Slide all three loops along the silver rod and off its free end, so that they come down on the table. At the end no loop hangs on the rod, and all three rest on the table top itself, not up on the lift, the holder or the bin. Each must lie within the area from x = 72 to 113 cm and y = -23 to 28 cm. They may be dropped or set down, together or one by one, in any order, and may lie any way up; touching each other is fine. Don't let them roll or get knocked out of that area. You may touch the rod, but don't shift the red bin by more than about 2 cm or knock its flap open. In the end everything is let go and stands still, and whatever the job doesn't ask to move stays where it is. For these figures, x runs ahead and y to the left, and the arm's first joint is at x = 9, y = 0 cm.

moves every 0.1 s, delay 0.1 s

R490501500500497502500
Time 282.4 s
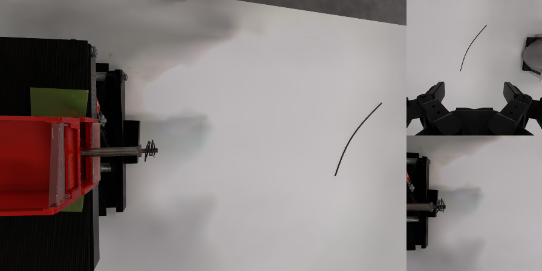C596 R639582236502600499600498494085e758519229

R481501501500494504500
R463503501501487507500
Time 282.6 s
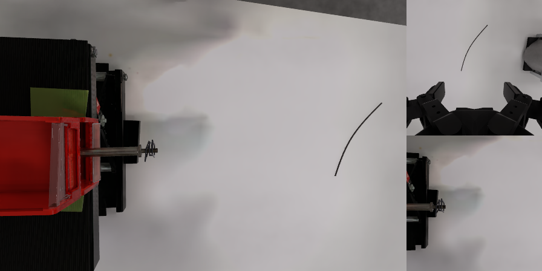C596 R638582236500600499600500495085e758518229

R448506502501482509500
R428510502503476512494
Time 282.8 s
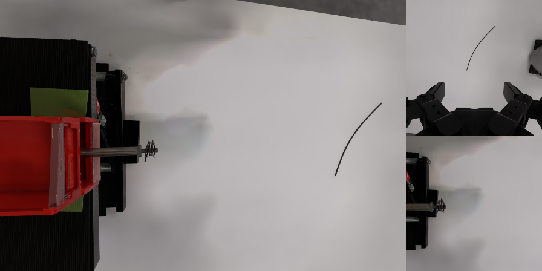C596 R634582236495600500600505500085e757518230

R413513504504471513494
R404514506507469514492
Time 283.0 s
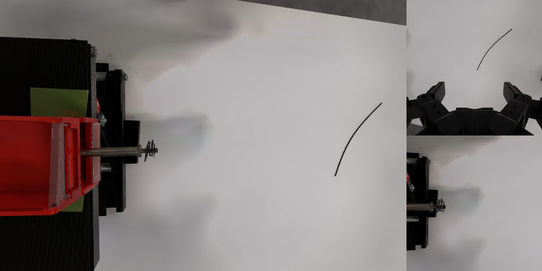C596 R624582236486599499598514512082e753516231

R399514507509468514500
R398514507512468514495
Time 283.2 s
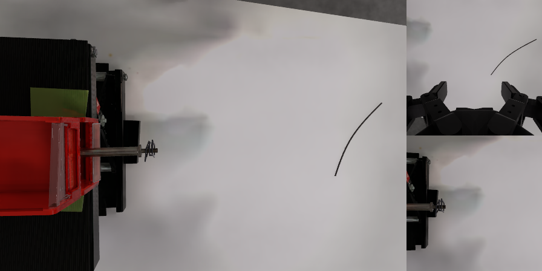C596 R610583236476597499593523528078e745513232

R398513507513469515500
R398512506515469515495
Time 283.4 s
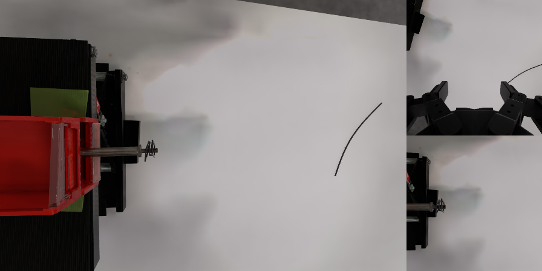C596 R595584236467595499585530544075e735511234

R398512506516470515500
R398512506518471516495
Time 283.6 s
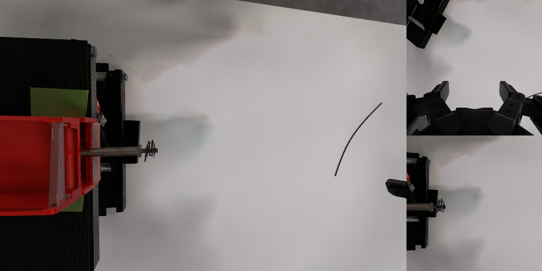C596 R581586236458591499574534558072e724510234

R397512506519472516500
R396513505520472516494
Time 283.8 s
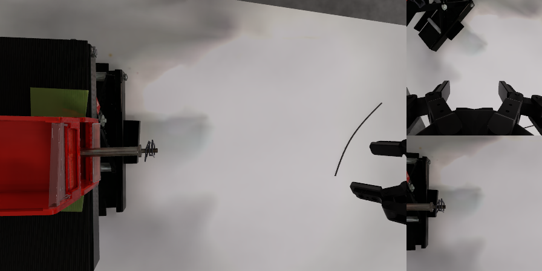C596 R567586237450586501561535571070e713511233

R395513504520473516500
R394512504521475516494
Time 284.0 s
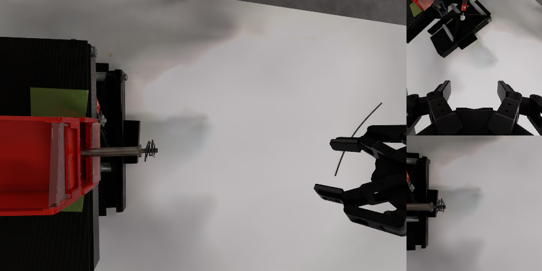C596 R553587237442581501546532583066e702513232

R393512504523476517500
R400512503522479516500
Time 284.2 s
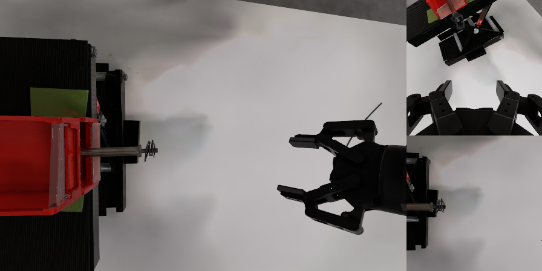C596 R538588237434575502532526591063e690516231

R406512504520481515500
R419511505517485512500
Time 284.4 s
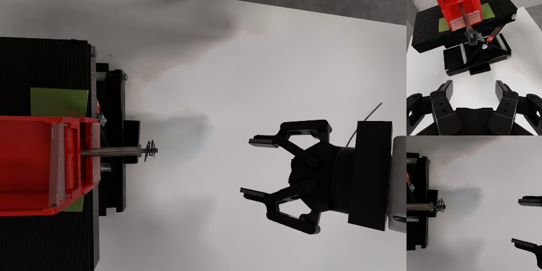C596 R525590237428569502519517597062e679522231

R429508506515487511500
R444504505512490509500
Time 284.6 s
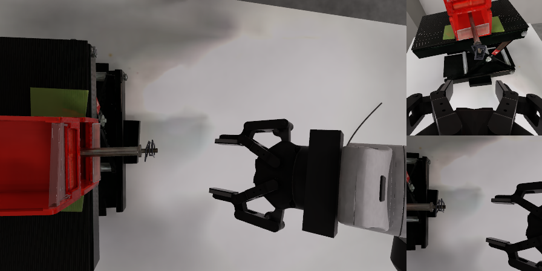C596 R514591237423564502511510599062e670528232

R455502503511492508500
R470501502507495505500
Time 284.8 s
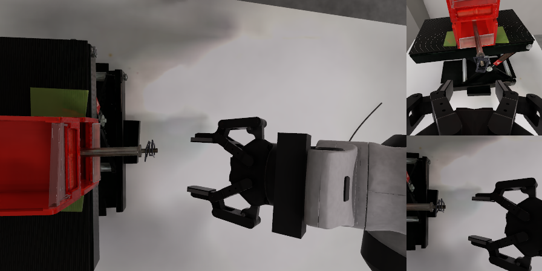C596 R507592237421561502506505600062e665533232

R481501501505496503500
R488502500503497502500
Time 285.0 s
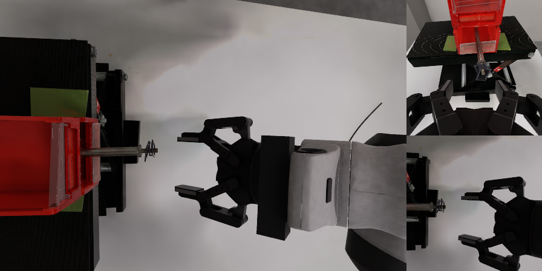C596 R503592237419559502504502600062e662536233

R492502501503498501500
R494503501
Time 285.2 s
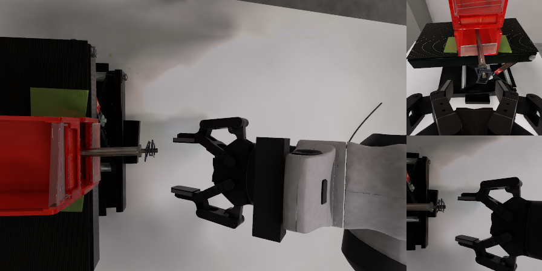C596 R502591237419558502504502600062e661537233

R495504501
R495504502
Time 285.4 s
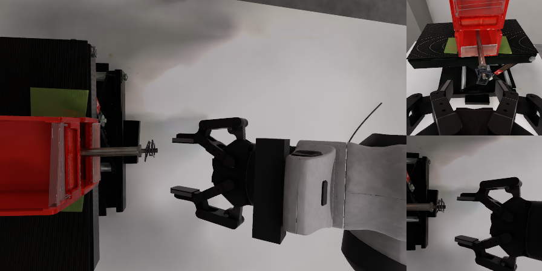C596 R502591237419558502503501600062e661537233

R496504502
R497502501
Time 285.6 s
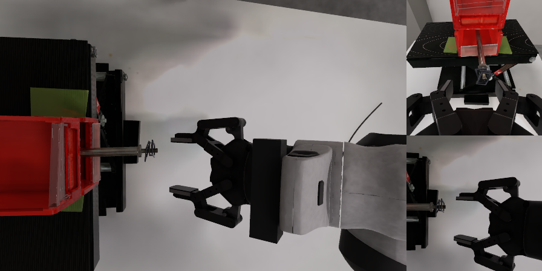C596 R501592237419558502503500600062e660538233

hold
hold
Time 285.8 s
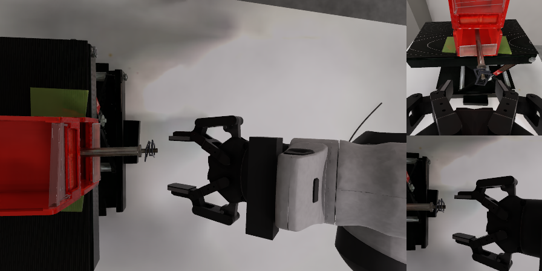C596 R500593238418558502502499600062e660538233

R501498499
R501498499
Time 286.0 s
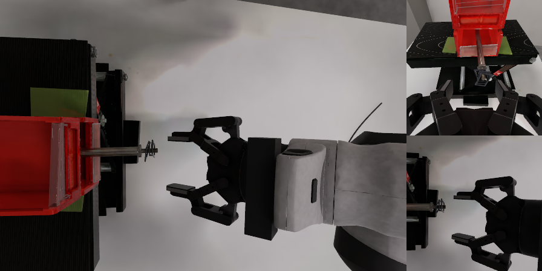C596 R500593238418558502502499600062e660539233

hold
hold
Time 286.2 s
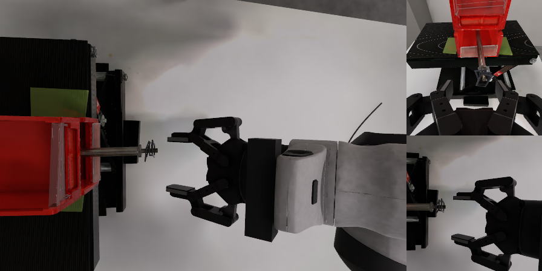C596 R500592238418557502502499600062e660539233

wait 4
R496506505
R489511510
R480519513500500500494
R472525514500500500494
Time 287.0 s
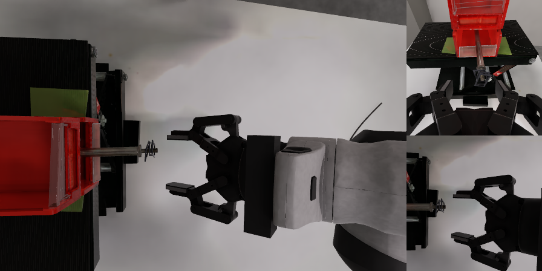C596 R500593239418557502502499600062e659539234

R469526511499500500489
R470524506499500500495
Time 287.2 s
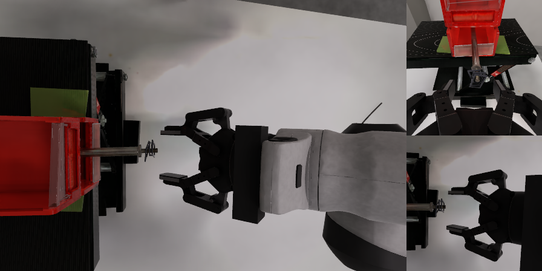C596 R497596241418557502503500600056e656543235

R476516502500500500490
R482509499500499500495
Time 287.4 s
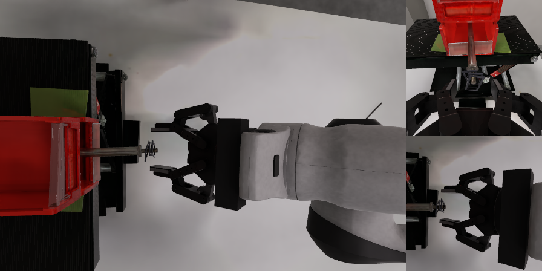C596 R493600242418557502503500600051e653547236

R488503498500499500495
R493501497
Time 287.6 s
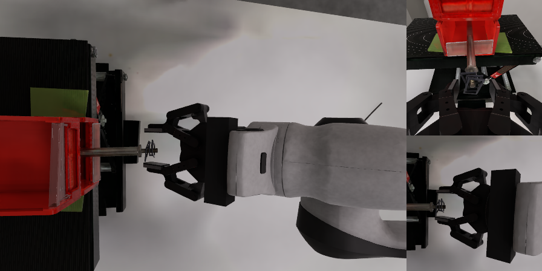C596 R491601243418557502503500600046e652550236

R495500498
R497501498
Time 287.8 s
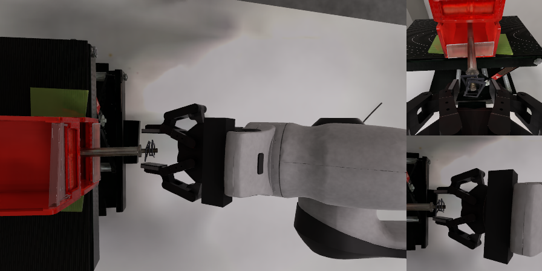C596 R491601242418556502502500600046e651551236

R497502498
R497503498
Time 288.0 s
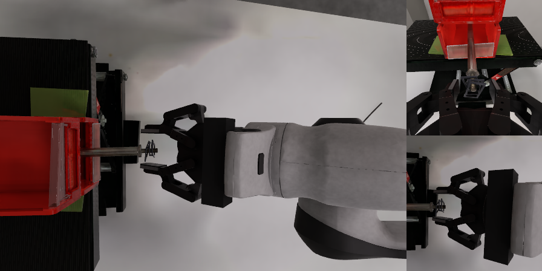C596 R490601242418557502502500600046e651551236

R497503499
R497502499
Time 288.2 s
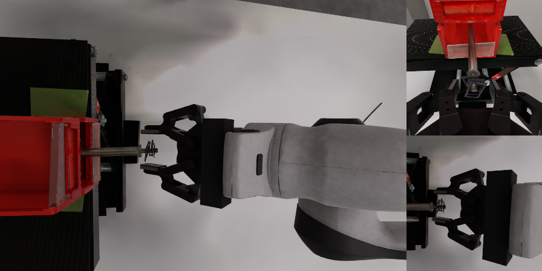C596 R490601242418557502502500600046e651551236

R498502500
hold
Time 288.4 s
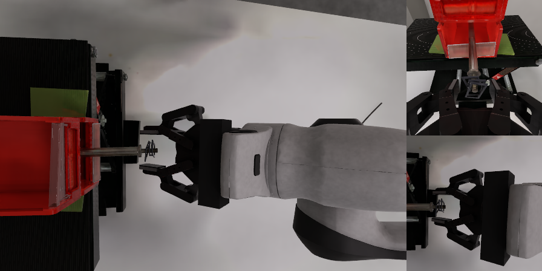C596 R490601242418557502502500600046e651551236

hold
hold
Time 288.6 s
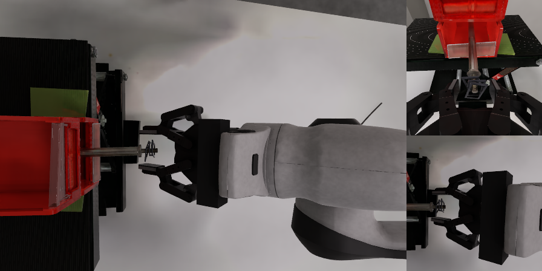C596 R490602242418557502502500600046e650552236

hold
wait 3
R501500500500500499460
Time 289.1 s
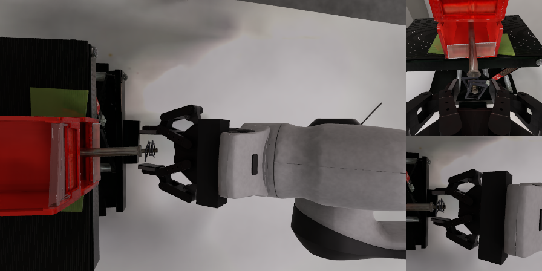C596 R489602242418557502502500600046e650552236

R501500500500500499460
R501499500500500500460
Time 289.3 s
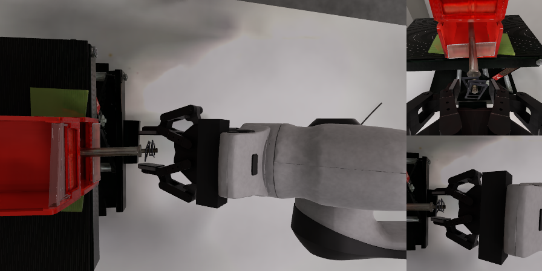C596 R490602242418557502502500600037e650552236

R501499500500500500471
R501499500500500500481
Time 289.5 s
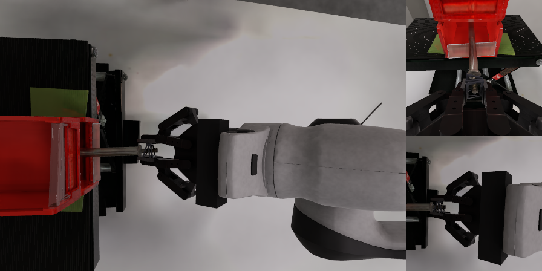C596 R490602242418558502502500600019e650552236

R501499500500500500481
R501499500500500500481
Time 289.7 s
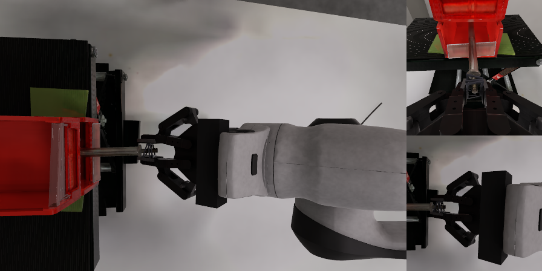C596 R490602242418558502502500600019e650552236

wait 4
R504498500
R508496500
R518495500
R529496500
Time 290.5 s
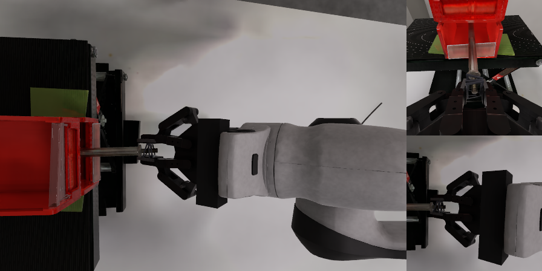C596 R490601242418557502502500600019e651552236

R544498500
R555501500
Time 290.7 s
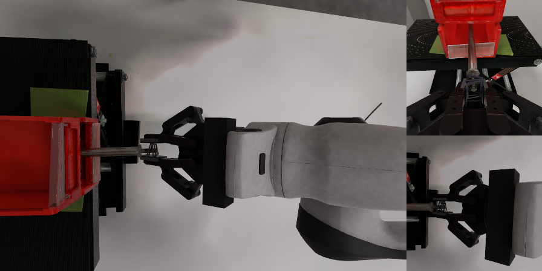C596 R492600242418557501502500600019e652549237

R560514500
R561526500
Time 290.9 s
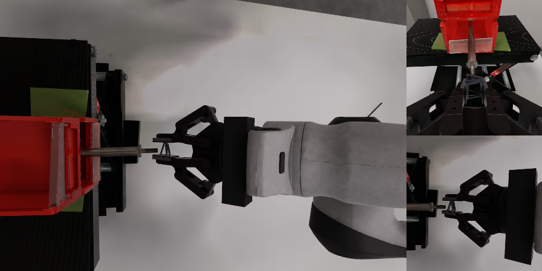C596 R497600242417556501502500600019e656544237

R553544500
R544557501
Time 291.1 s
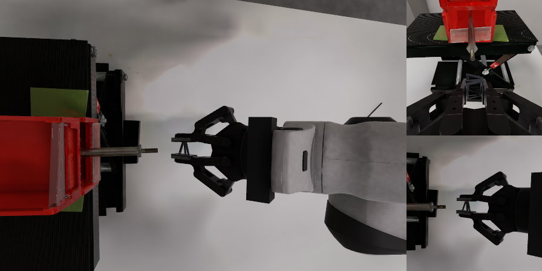C596 R505604242418557501502500600019e659540238

R531563502
R520564502
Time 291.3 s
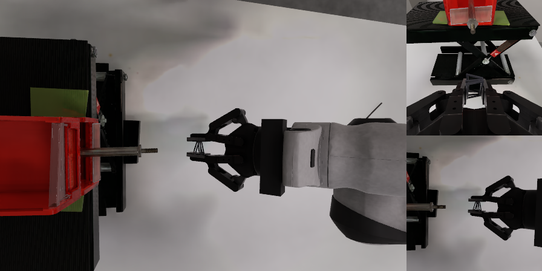C596 R511612242418558501501500600019e660538239

R509551503
R502540503
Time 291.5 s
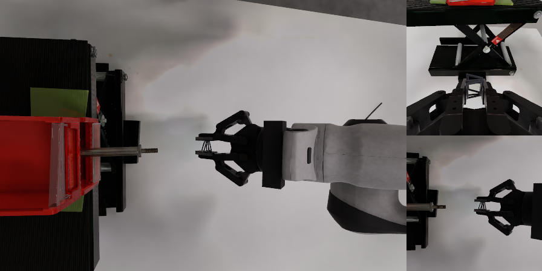C596 R514621242419559501501500600019e659540239

R498523504
R497510505
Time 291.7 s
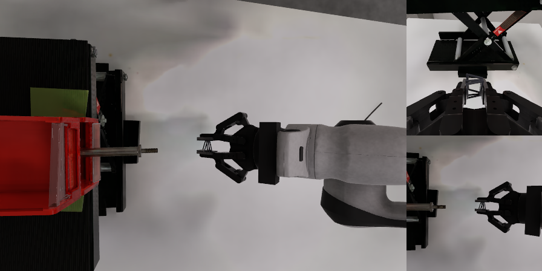C596 R515627242419559501501500600019e657542239

R496502505
R496499505
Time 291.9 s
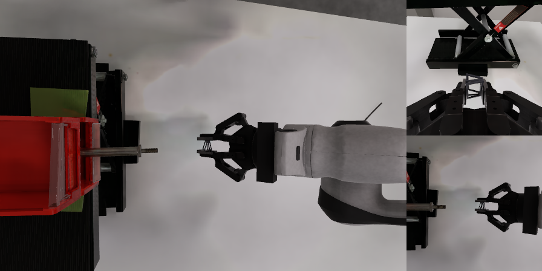C596 R515629242419559501501500600019e656543239

R496500505
R497501505
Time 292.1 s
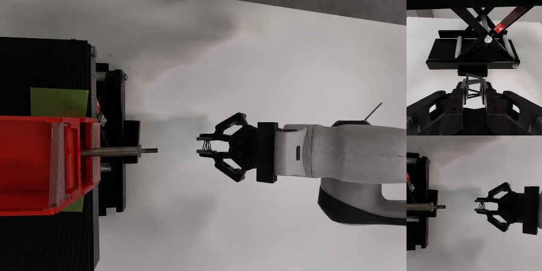C596 R515629242419559501501500600019e656543239

R497502505
R497502504
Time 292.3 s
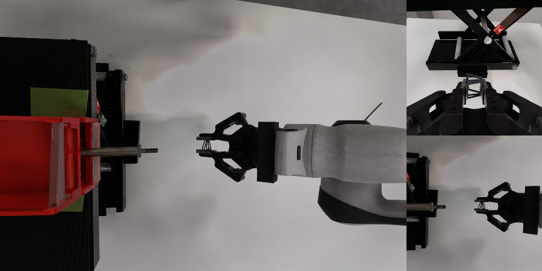C596 R515628242419558501501500600019e656543239

R498503503
R498502501
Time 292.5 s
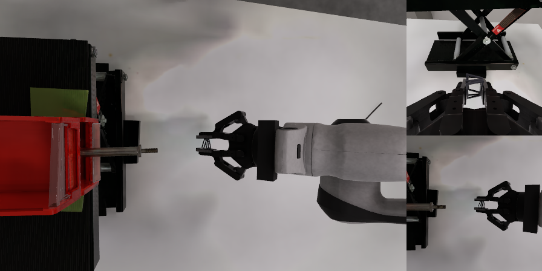C596 R515629243418558501501500600019e656544240

hold
hold
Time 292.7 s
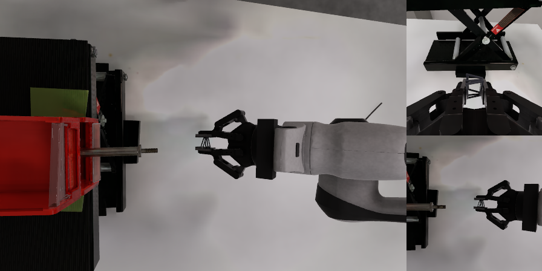C596 R514629243418558502502500600019e656544240

R500499498
hold
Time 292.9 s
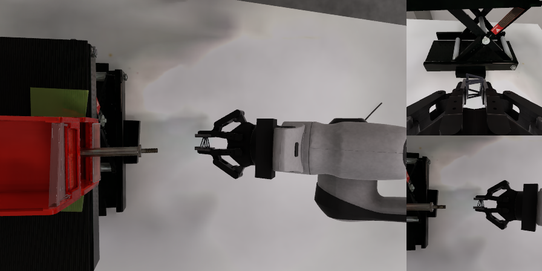C596 R514629243418557502502500600019e655545240

hold
hold
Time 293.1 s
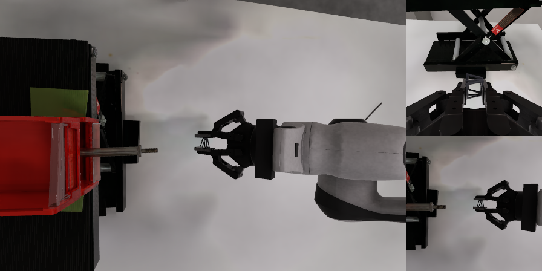C596 R514629243418557502502500600019e655545240

hold
hold
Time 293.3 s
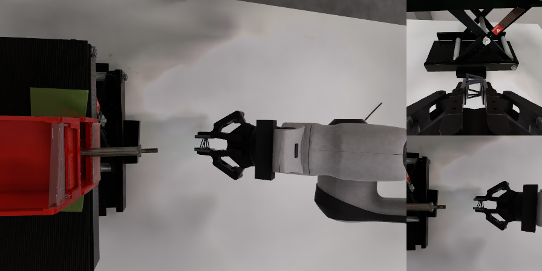C596 R514629243418557501502500600019e655545239

hold
hold
R502499500500500500526
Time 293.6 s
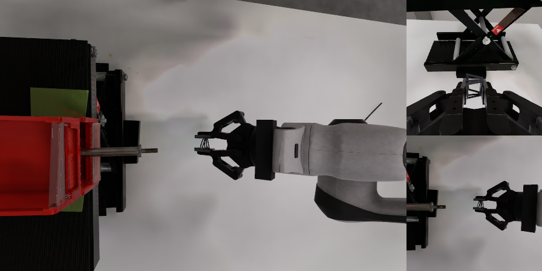C596 R514629243418557502502500600019e655545239

R502498500500500500526
R506496500500500500540
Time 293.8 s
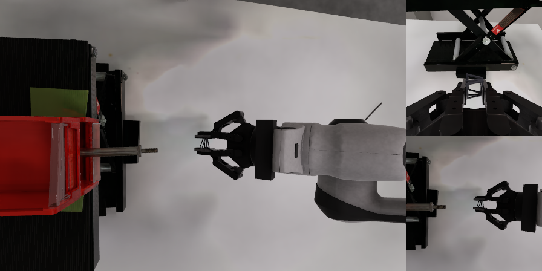C596 R514629243418557502502500600024e655545239

R509494500500500499540
R518489499500500499540
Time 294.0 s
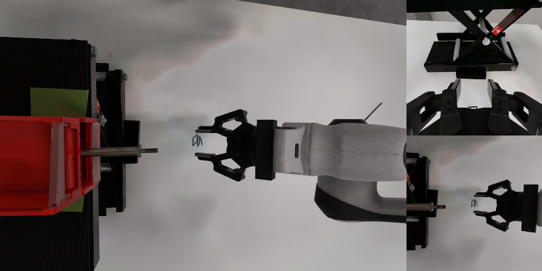C596 R514629243418557502502500600046e655544239

R526484499500500499533
R532481498500500499521
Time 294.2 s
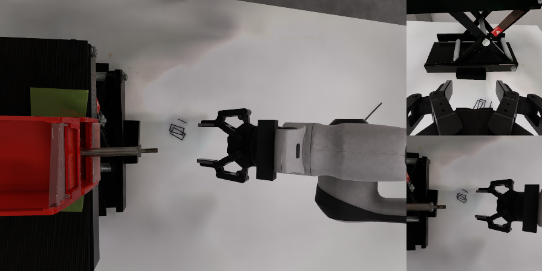C596 R514628243417556502502500600069e656544239

R536480498500500498510
R534483499
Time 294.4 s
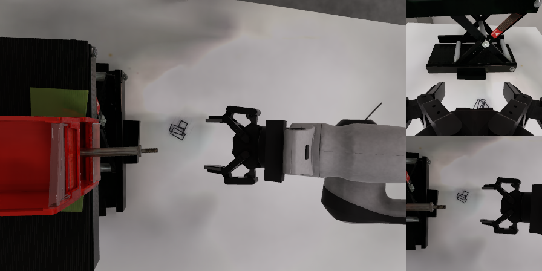C596 R517625243417556502502500600085e658541239

R530487500
R524492500
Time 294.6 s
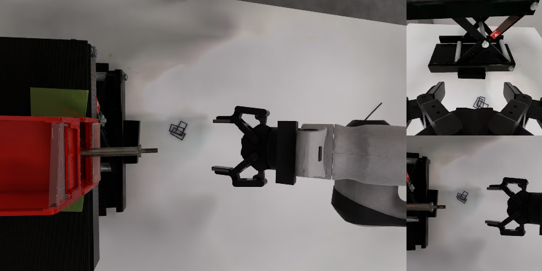C596 R520623242417556502502500600085e660538239

R518497501
R514499501
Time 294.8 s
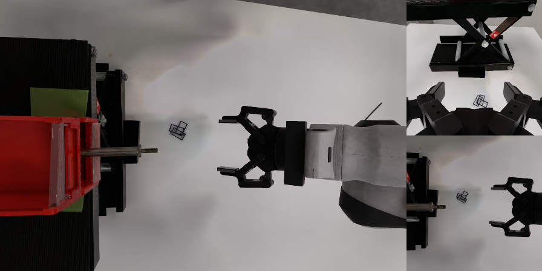C596 R522621242417556502502500600085e662536238

R511500501
R510500501
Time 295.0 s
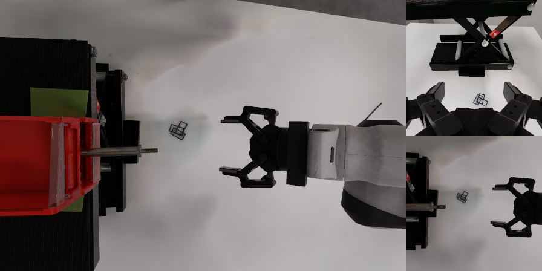C596 R523621242418557502502500600085e663536238

R510499501
R509498501
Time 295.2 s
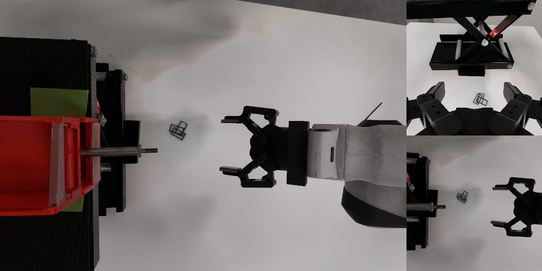C596 R523622243418557502502500600085e663535238

R507498500
R504498499
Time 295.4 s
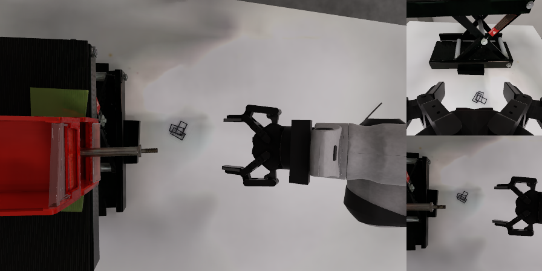C596 R525622243418557502502500600085e664535239

R501499498
R499501498
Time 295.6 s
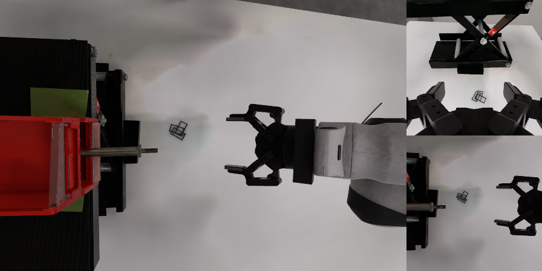C596 R526621243418557502502500600085e664534239

R498502498
R498502499
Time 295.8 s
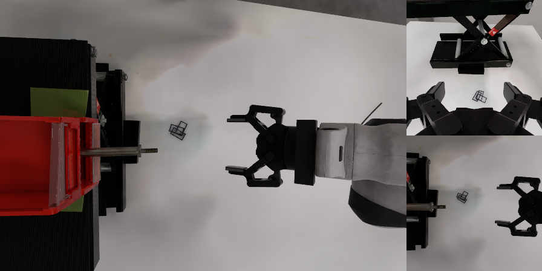C596 R526621243418557502502500600085e665534239

R498502500
R498502501
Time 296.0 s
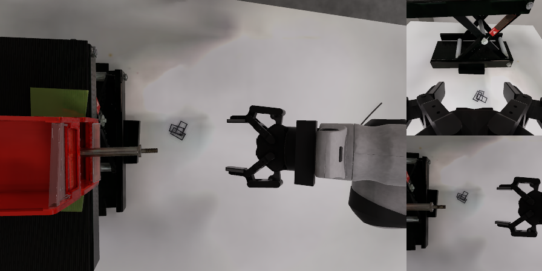C596 R526621243418558502502500600085e665534239

R498502501
R498502501
R498502500
R498502500
R498501500
R498501500
R498501500
R498500500
R498500500
R498500500
R498500500
R498500500
R498500500
hold
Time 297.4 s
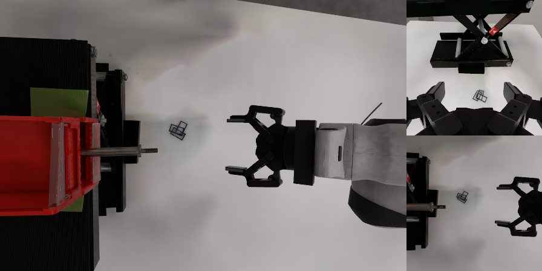C596 R526621243418558502502500600085e665534239

hold
hold
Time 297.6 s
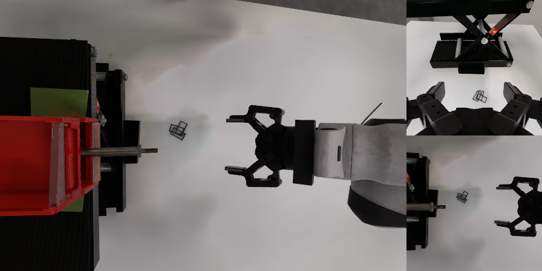C596 R525621243418558502502500600085e664534239

hold
hold
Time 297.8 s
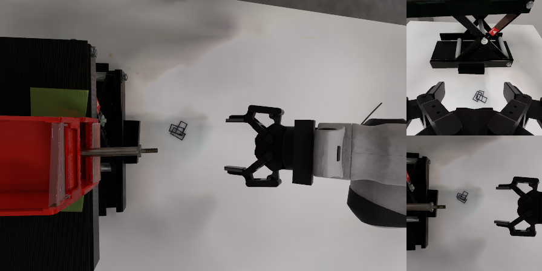C596 R525621243418558502502500600085e664534239

done
